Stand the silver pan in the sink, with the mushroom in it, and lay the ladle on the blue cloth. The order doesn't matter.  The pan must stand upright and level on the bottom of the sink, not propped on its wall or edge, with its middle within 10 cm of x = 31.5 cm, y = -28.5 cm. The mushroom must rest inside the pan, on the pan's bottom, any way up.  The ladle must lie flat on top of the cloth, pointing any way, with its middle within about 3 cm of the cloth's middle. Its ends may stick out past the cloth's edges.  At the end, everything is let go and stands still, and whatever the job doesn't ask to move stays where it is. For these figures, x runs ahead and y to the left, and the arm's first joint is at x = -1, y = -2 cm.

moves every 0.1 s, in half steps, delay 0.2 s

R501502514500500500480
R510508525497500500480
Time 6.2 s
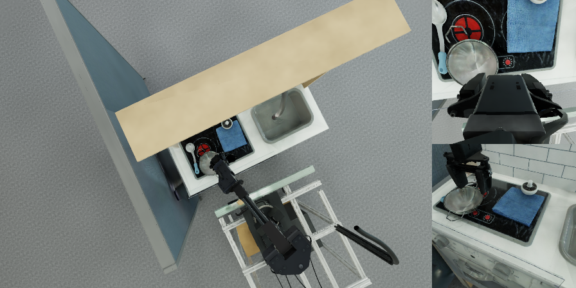C587 R507686243509599505407510463056

R514514557497502502490
R519518589497506505500
R523520604493508508500
R526522607493508508500
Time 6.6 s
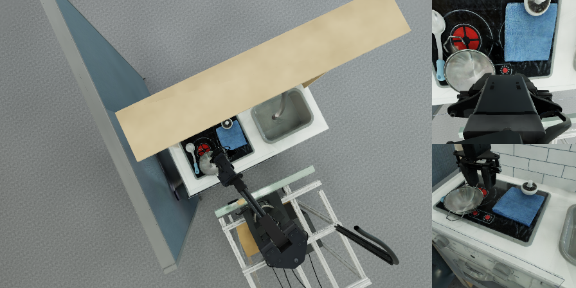C587 R507686251507600504408508461037

R524524593494510505500
R523524578492508503500
R520522561492504503500
R518522549494504502500
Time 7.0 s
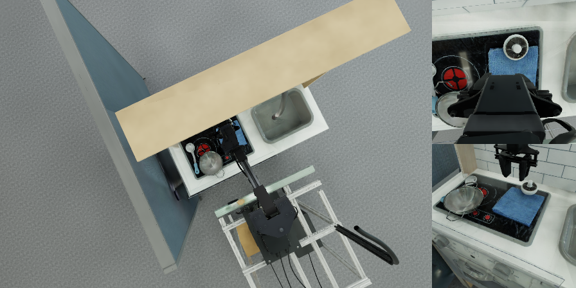C587 R509689272501600503406502465037

R516520530
R514516517
R511512504
R509506498
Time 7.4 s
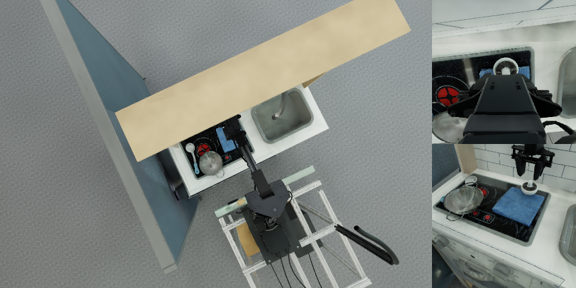C587 R510692281499600502406500466037

R510504497
R510506497
R510504497
R510504497
R509502498
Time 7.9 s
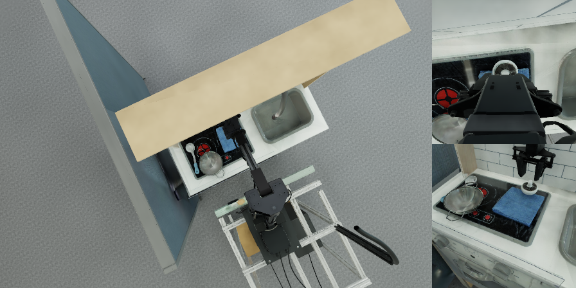C587 R510693281499600502406500466037

R506502498
R503502498
hold
hold
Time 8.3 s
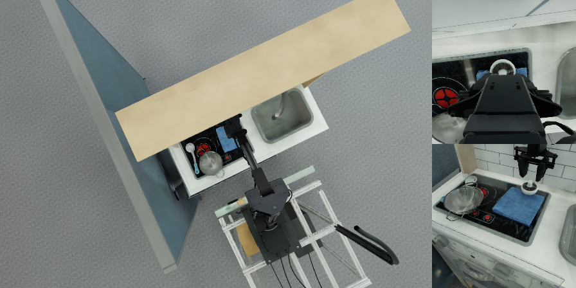C587 R511693282499600501406500467037

R499512498
R499520498
R497528500
R495530504
R497528500
R498520497
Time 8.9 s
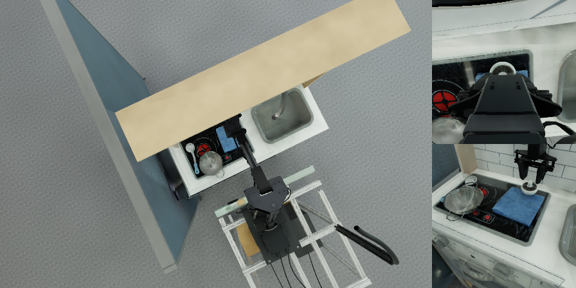C587 R511696282499600501406500467037

R498510497501500502463
R499504498501500502463
R499504498500500500479
R497502500501498502489
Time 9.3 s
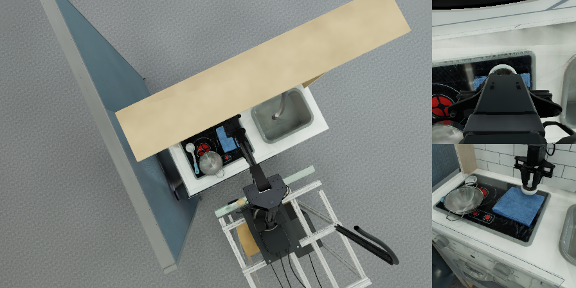C587 R511699282499600501406499467018

R497502500501500502489
R497502500500500500489
hold
hold
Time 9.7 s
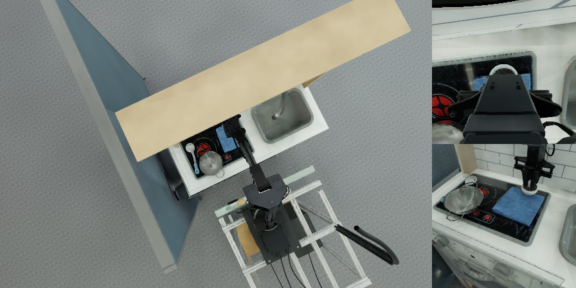C587 R511699282499600501406499466013

R499486498
R496470495
R484452467500504500490
R474438441503506500490
R456448408503510500490
R444464384500512500490
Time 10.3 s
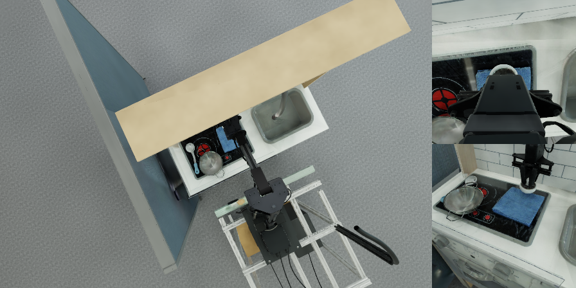C587 R510695278499600500405499468013

R446476382500510500490
R447478394504510502490
R457482409504508502490
R461488418503506500490
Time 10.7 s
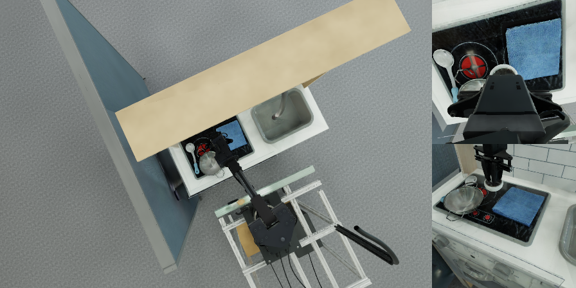C587 R502689259499600499403499477013

R472502441
R477516457
R488518479
R495516491
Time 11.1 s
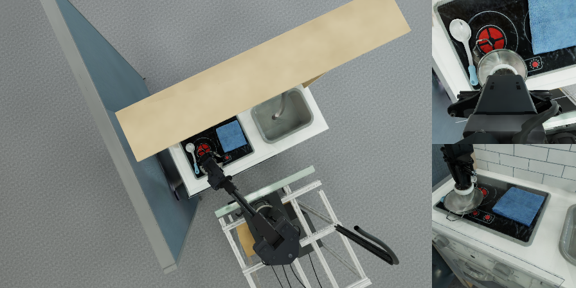C587 R494689242498600500401498483013

R499508498
hold
hold
hold
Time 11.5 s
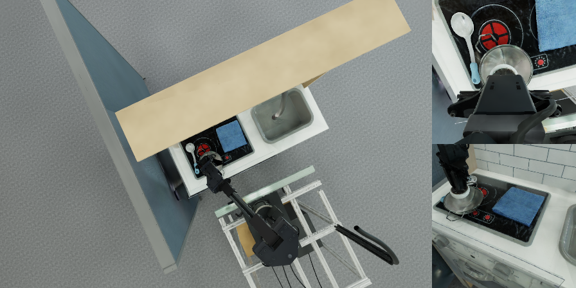C587 R493691240497600501402498482013

R499514498
R500526500
R502534499
R502540499
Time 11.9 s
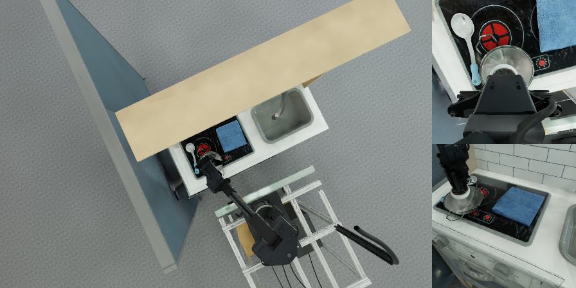C587 R493692241497600501402497483013

R502530499
R503518498
R499508498498502501516
R499504498498500501516
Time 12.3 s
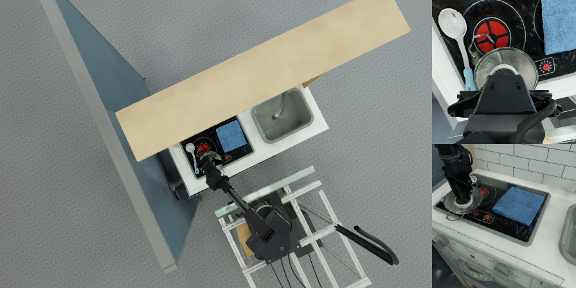C587 R493699241498600501401498483013

R500502500500500500511
hold
hold
hold
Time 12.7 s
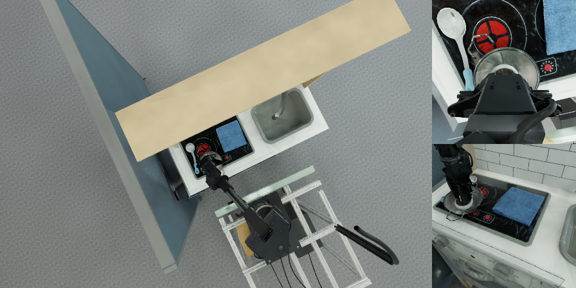C587 R493700240497600501401498483026

R498486501
R500472500
R515454503498500514500
R532438508498500527500
R557458514499502534500
R574486516497504535500
R561510513497508525500
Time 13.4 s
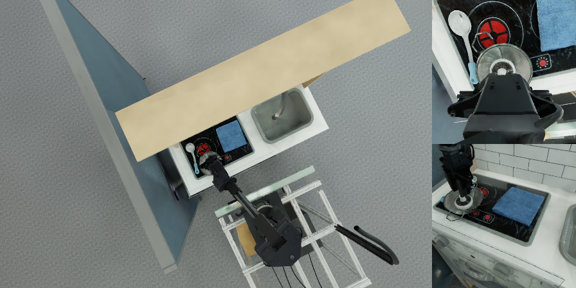C587 R495693240489599499402489483026

R538520513499508518500
R518520506499504508500
R505516503
R501510502
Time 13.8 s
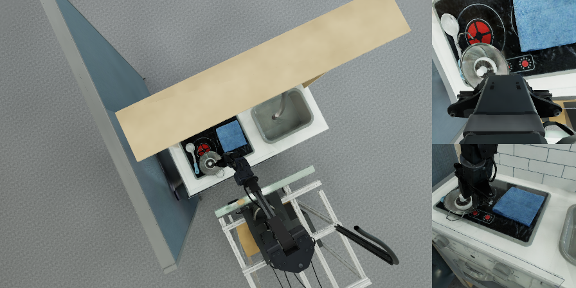C587 R506694242469595497406469484026

hold
hold
hold
R497508500
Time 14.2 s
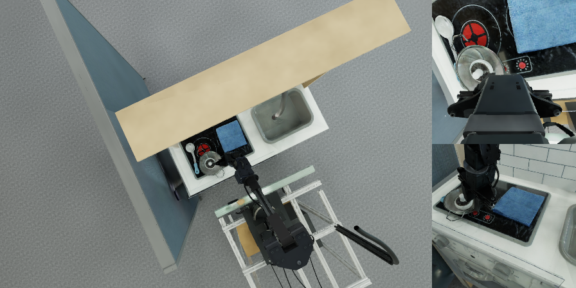C587 R506695242469595497406469486026

R494518499
R492528496
R491532495
R491524495
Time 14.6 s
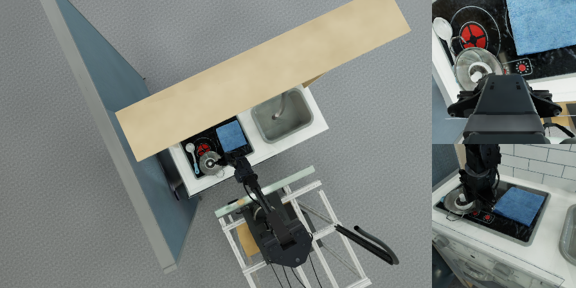C587 R506698243469595498406468486026

R495514497
R496508498500498500474
R499504498501498502474
R499502498500498500488
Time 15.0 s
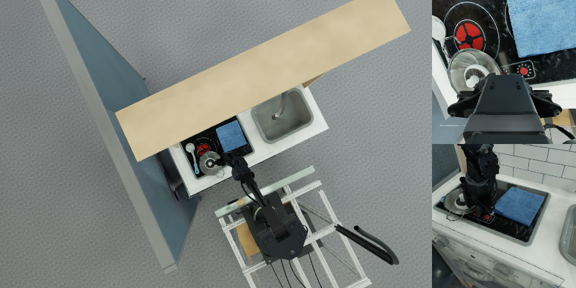C587 R504702243469595497406469487020

R499500498500498500495
R499500498500500500495
R500500497500500500495
hold
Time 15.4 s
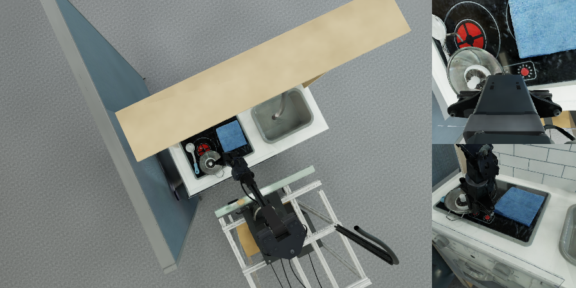C587 R504702243468595497406468486007

R500486500
R498470501
R521450507500498500495
R539430518501496502495
R573452534504492502495
R601478548505488503495
R615496550501486502495
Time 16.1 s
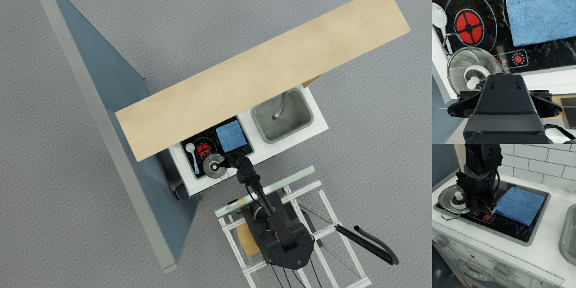C587 R510695241470595491407469481007

R617502548502482499495
R615506547500480500495
R614506545500478500495
R615504550500480500495
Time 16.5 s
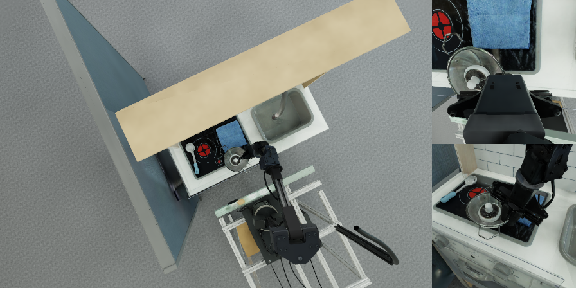C587 R532694249471595488412469464007

R614504551500480500495
R612506552500484500495
R610506553500488500495
R612506555
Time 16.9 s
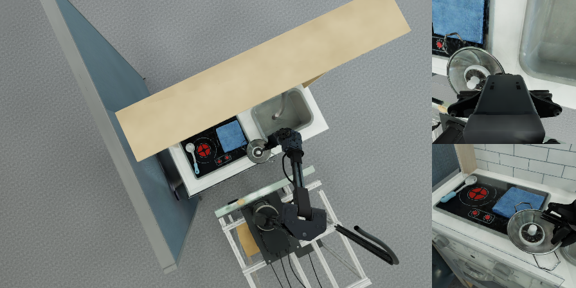C587 R553696259474595483420469448007

R612506552
R602508562
R592508572
R545510587
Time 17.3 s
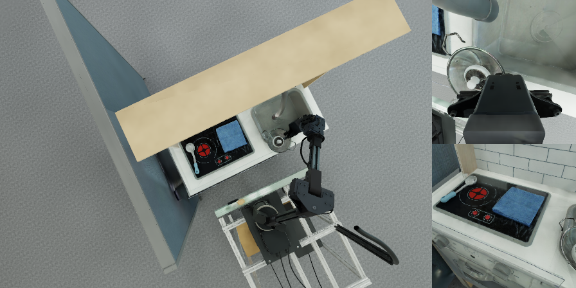C587 R574697271475595482423469445007

R503510594
R479516583
R466526570
R471534543
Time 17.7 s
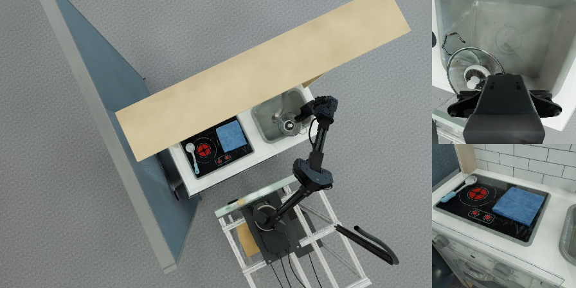C587 R583698285474595482423469445007

R480538523
R490528510
R498516504
R501504504
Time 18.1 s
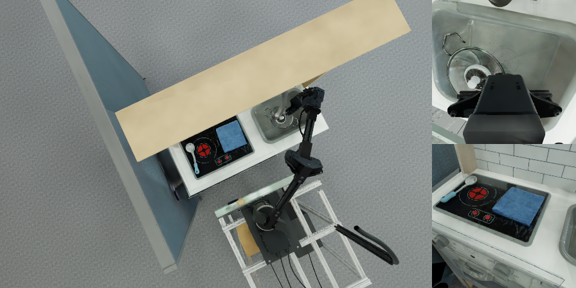C587 R577706294475595480424468443007

R501496504
R498494504
R500494503
R500496503
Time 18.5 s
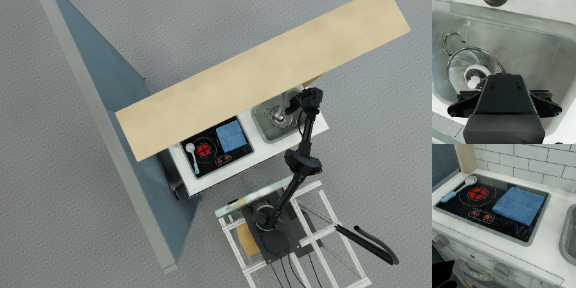C587 R577708295475595481424469443007

R500494503
R500496503
R500496503
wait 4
R497514500
R495532497
R491546495
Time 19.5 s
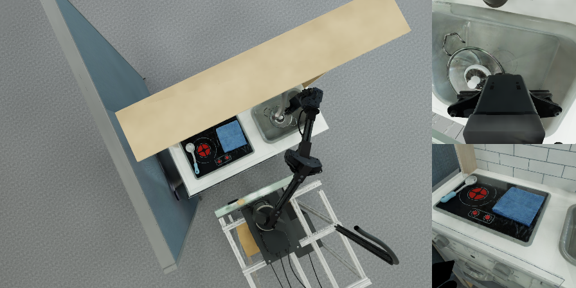C587 R577708295475595481423468444007

R488556491
R490548490
R491532492
R496516495498498501519
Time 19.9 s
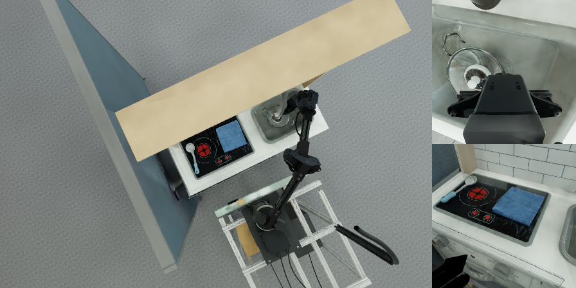C587 R576714296476596485422472444007

R498508494498498501519
R498504497500498500513
R499506496
R500506497
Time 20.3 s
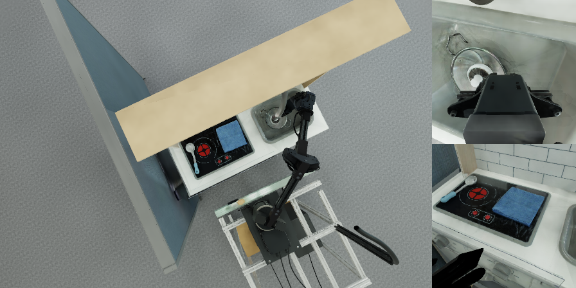C587 R575718296476595483422470444023

R500504497
R498504497
hold
hold
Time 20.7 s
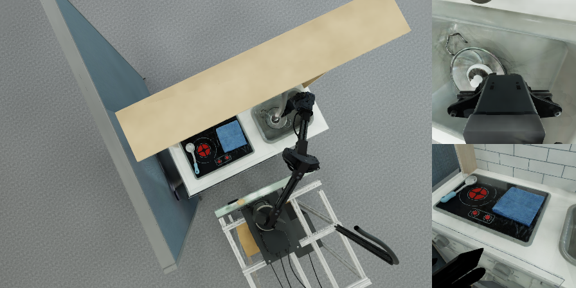C587 R575718295475595483422470444024

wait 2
R504486502
R509472505
R518438514
R527410515
R537398489
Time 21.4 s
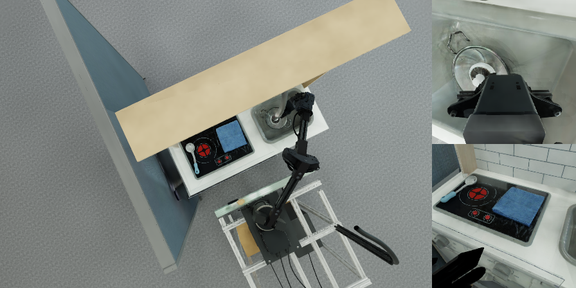C587 R575718294475595481423468445024

R547400456
R541430409503506498500
R531470377502506496500
R481484382501510494500
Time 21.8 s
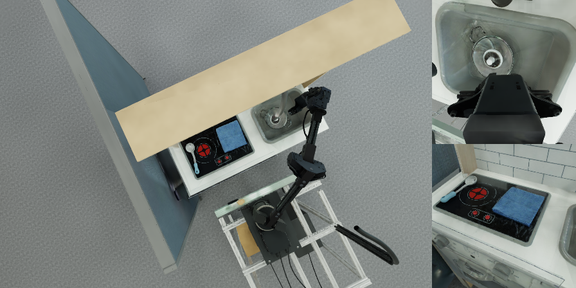C587 R580698291475595483423470444024

R438482401504512492500
R406480426504510489500
R386482442504512489500
R379484450507510489514
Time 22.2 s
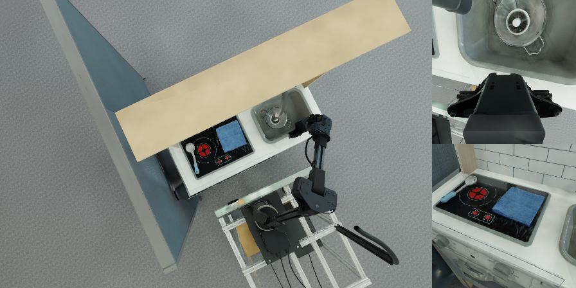C587 R575696269478596485418473449024

R378484448507512489514
R377488454507512489507
R372490460507510489500
R370492464505508491500
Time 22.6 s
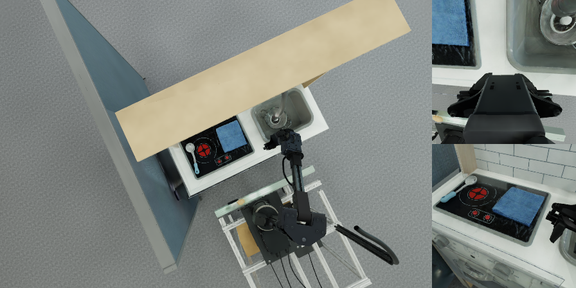C587 R551695258485598491411482459037

R370494464504506489500
R372494463506506488500
R372494463507504489500
R372496463505504491500
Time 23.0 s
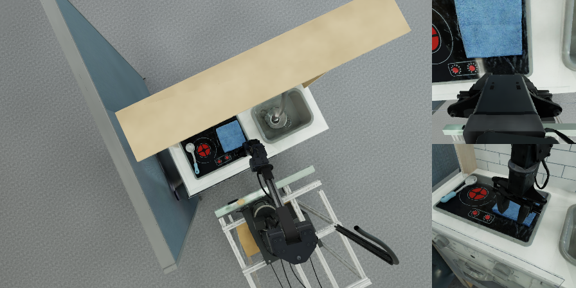C587 R524694251490599495405489471037

R372496466505502493500
R378496468503500495500
R388498471502500493500
R408504473
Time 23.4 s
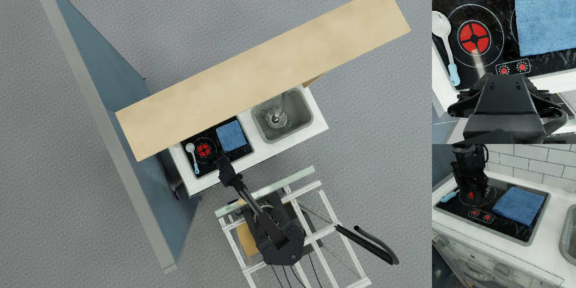C587 R503693243495600499403495477037

R419508477
R445520485
R463530491
R482528496
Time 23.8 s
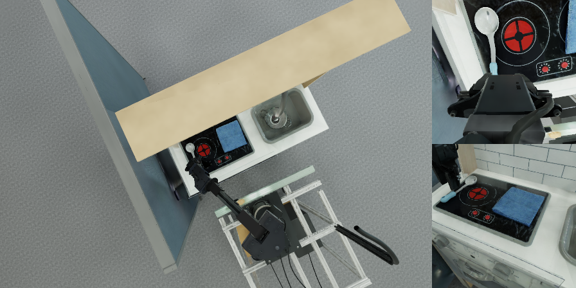C587 R482694237498600499403497478037

R493522501
R495508504
R498502504
R498500504
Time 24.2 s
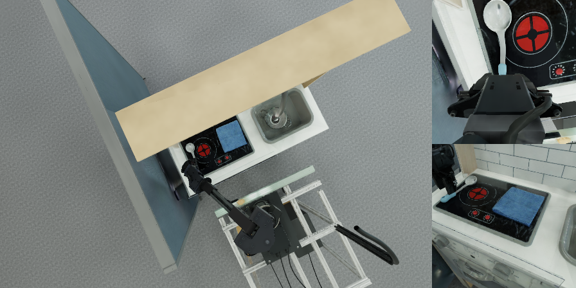C587 R479699236499600498403499477037

R498500504
R498500504
R498500504
R498498504
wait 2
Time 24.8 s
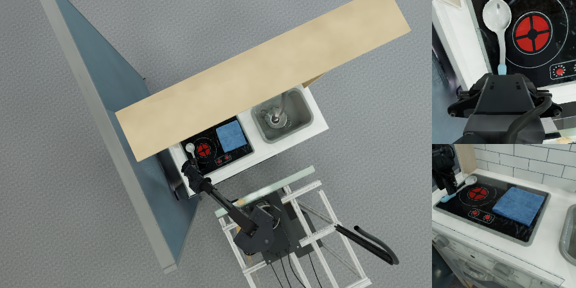C587 R479700236499600498403499477037

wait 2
R500510500
R502522499
R500530500
R502536499
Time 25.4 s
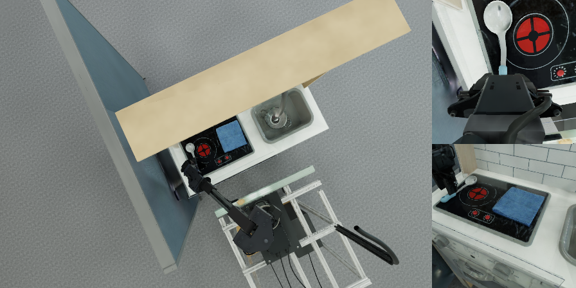C587 R479700237499600499403499477037

R503528498
R505518496
R503510498500500500463
R500506497498500501463
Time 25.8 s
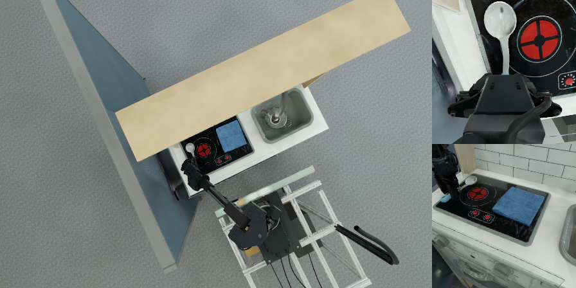C587 R477705238498600500403498477037

R500504497498500501479
R503504498500500500489
R503504498499498498489
R503502498499498498489
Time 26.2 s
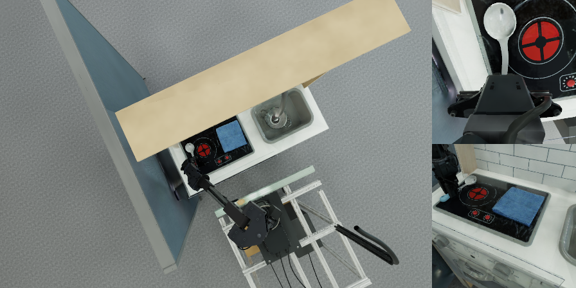C587 R477705238497600501403497477013

R503502498
R503502498
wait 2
R503486500
R506472501
R524444514
R545422528
R580440554502508503490
R611472570502516503490
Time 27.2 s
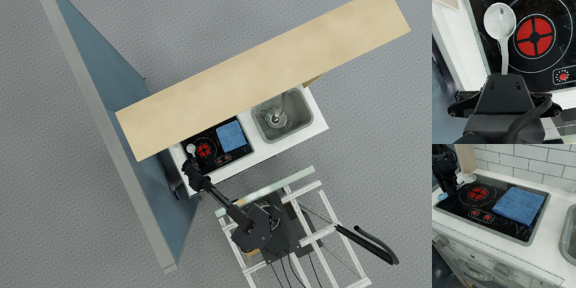C587 R479702237499600499403499477013

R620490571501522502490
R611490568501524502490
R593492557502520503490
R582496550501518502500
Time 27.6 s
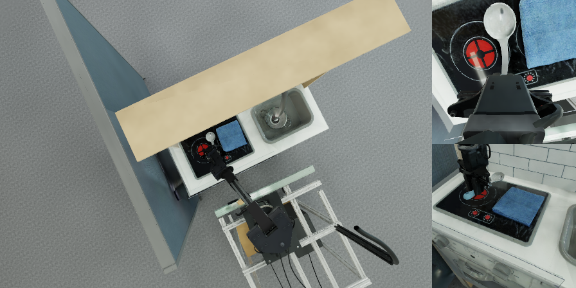C587 R498696248499600498401499484013

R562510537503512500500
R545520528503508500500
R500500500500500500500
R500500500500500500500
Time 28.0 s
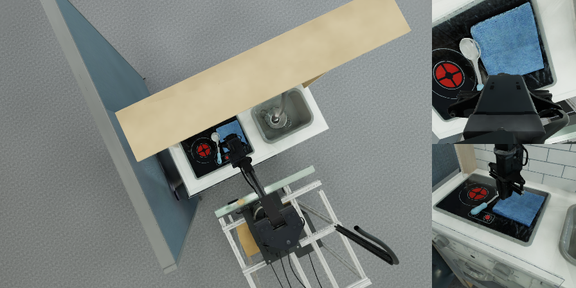C587 R513695259498600501400498494000

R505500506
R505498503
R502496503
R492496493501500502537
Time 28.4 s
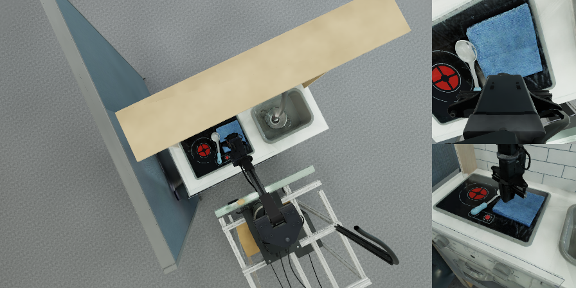C587 R514697259498600501400498494000

R479494483501500502537
R461494470502498499526
R441492457503494500507
R444496458501492502500
R453500466501494502500
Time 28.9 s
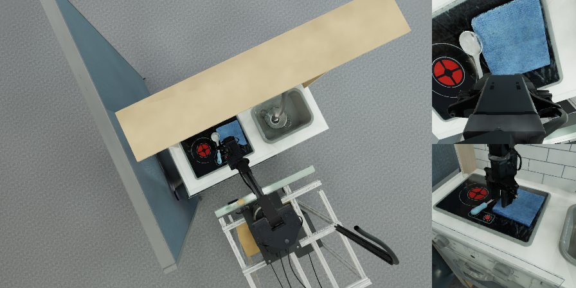C587 R510698255499600500400499493036

R471504479
R485508491
R494504499
hold
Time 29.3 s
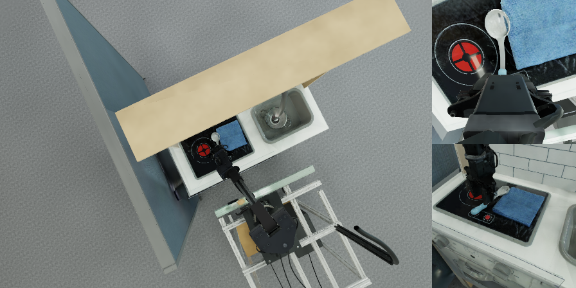C587 R503698249498600500401498489037

hold
hold
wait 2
R499510498
R499520498
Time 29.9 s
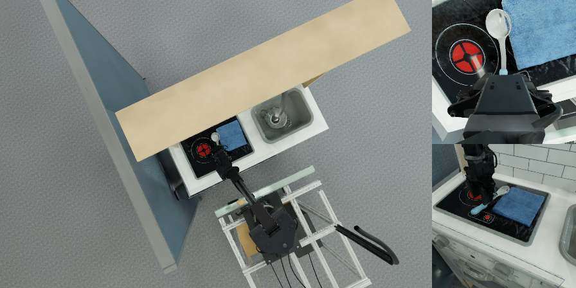C587 R502699249498600501401498490037

R499532496
R499538493
R501530494
R501520494
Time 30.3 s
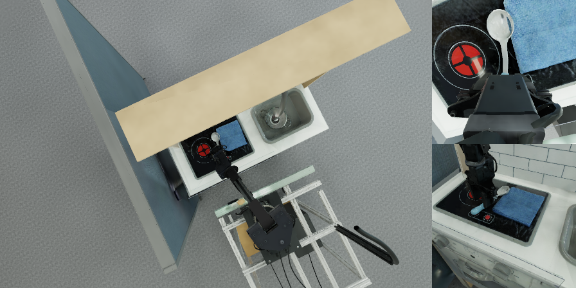C587 R502701250497600502401497489037

R500510497497500500463
R502506496498500501463
R500504497500500500479
R502502499500500500489
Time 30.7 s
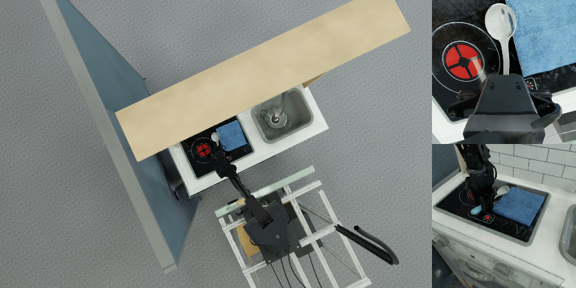C587 R501706249497600502401498489018

R502502499500498500489
R503502498499498498489
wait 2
R503486500
R503470500
R520444515500502500490
R535422531501504502490
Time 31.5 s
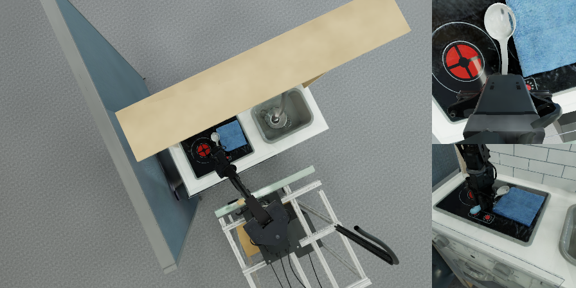C587 R501706249497600502401497490013

R554444552505510503490
R565474563505512503490
R556502552503510500490
R541518539500510500490
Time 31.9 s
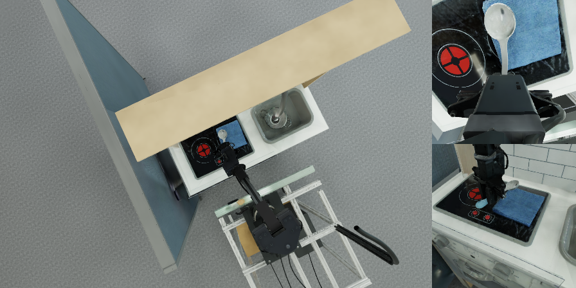C587 R510697253498600499400498493013

R522522521
R508516514
R502506509
R501500507
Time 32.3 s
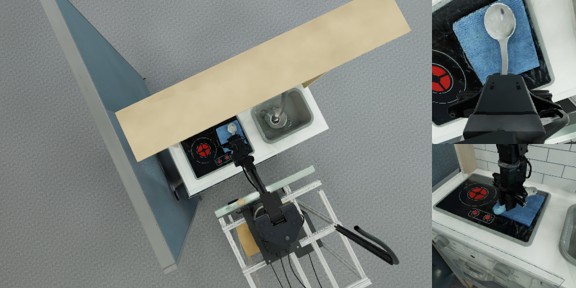C587 R517700258499600498400499499013

R501496507
R502496506
R501496507
R501496507
R501496504
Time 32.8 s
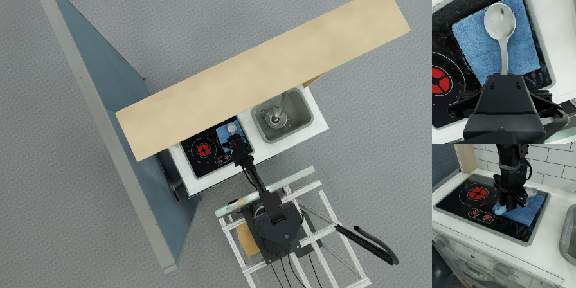C587 R517701258499600499400499499013

R501496504
R501498504
hold
hold
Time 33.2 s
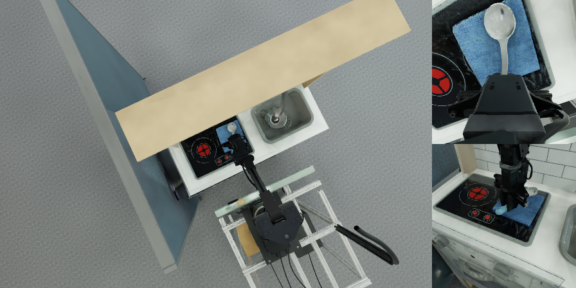C587 R517701259498600499400498498013

hold
R500510500
R499522498
R499524498
R499520496
R499514496500498500523
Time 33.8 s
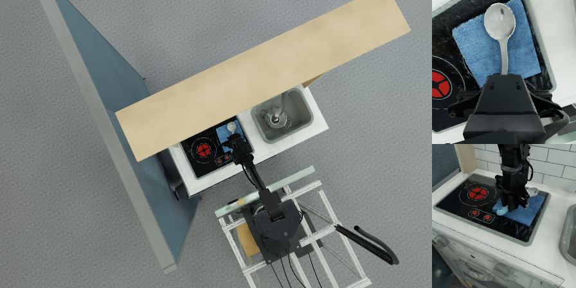C587 R517702259498600500400498498013

R499506496500498500523
R499504496500500500516
R498504497
R498502497
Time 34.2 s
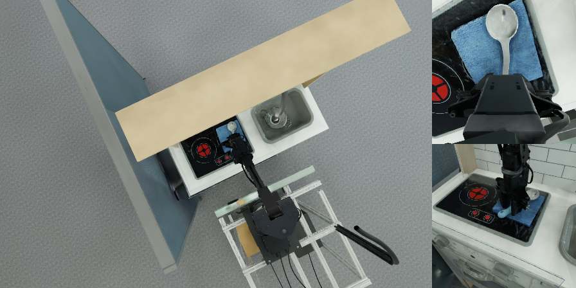C587 R516704260498600501400498498033

R499502496
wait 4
R502486499
R502472499
R503444495500500500523
R505414491500500500523
R514418476503500500512
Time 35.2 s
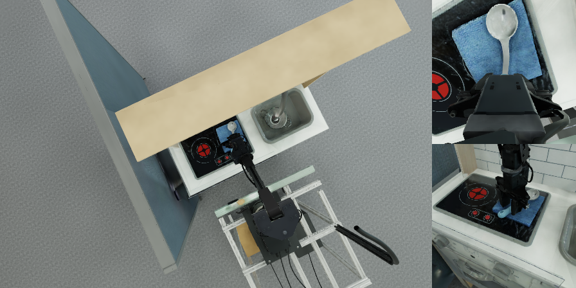C587 R517701259498600500400498498039

R522432463
R524448459
R525464460
R519478472
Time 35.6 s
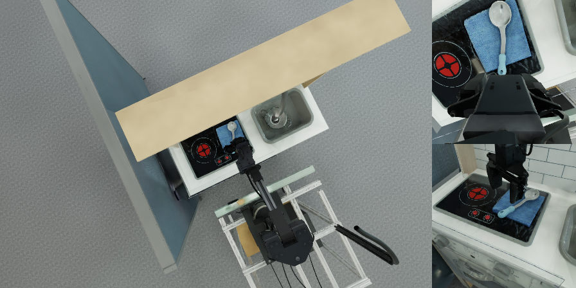C587 R518687254497600501400497497056

R514486482
R507492489
R506496495
R506498498
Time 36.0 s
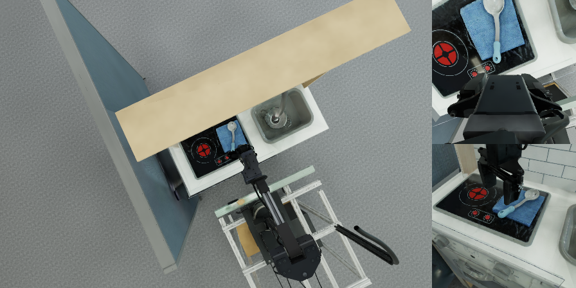C587 R521683249497600502400497498056

R505498496
R505498496
R506498498
hold
hold
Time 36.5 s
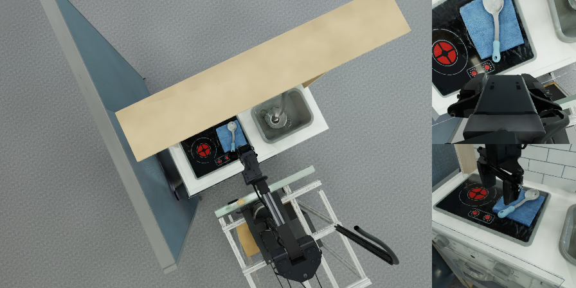C587 R521683249497600502400497498056

hold
hold
hold
hold
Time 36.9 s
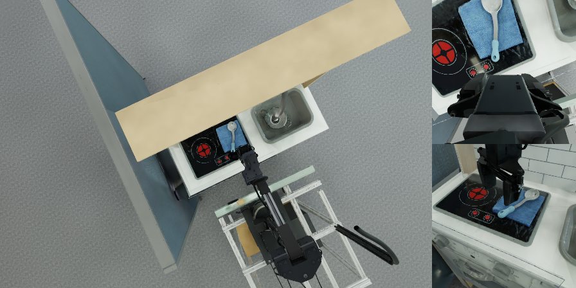C587 R522683249497600502400497498056

hold
hold
hold
hold
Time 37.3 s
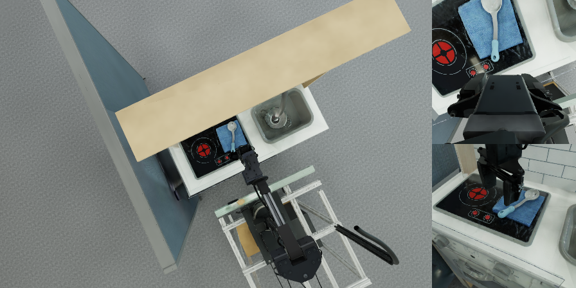C587 R522683249497600502400497498056

hold
hold
hold
hold
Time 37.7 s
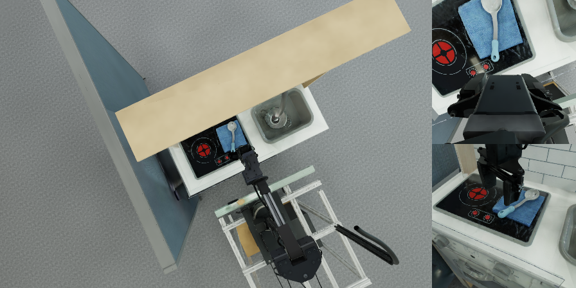C587 R522683249497600502400497498056

done
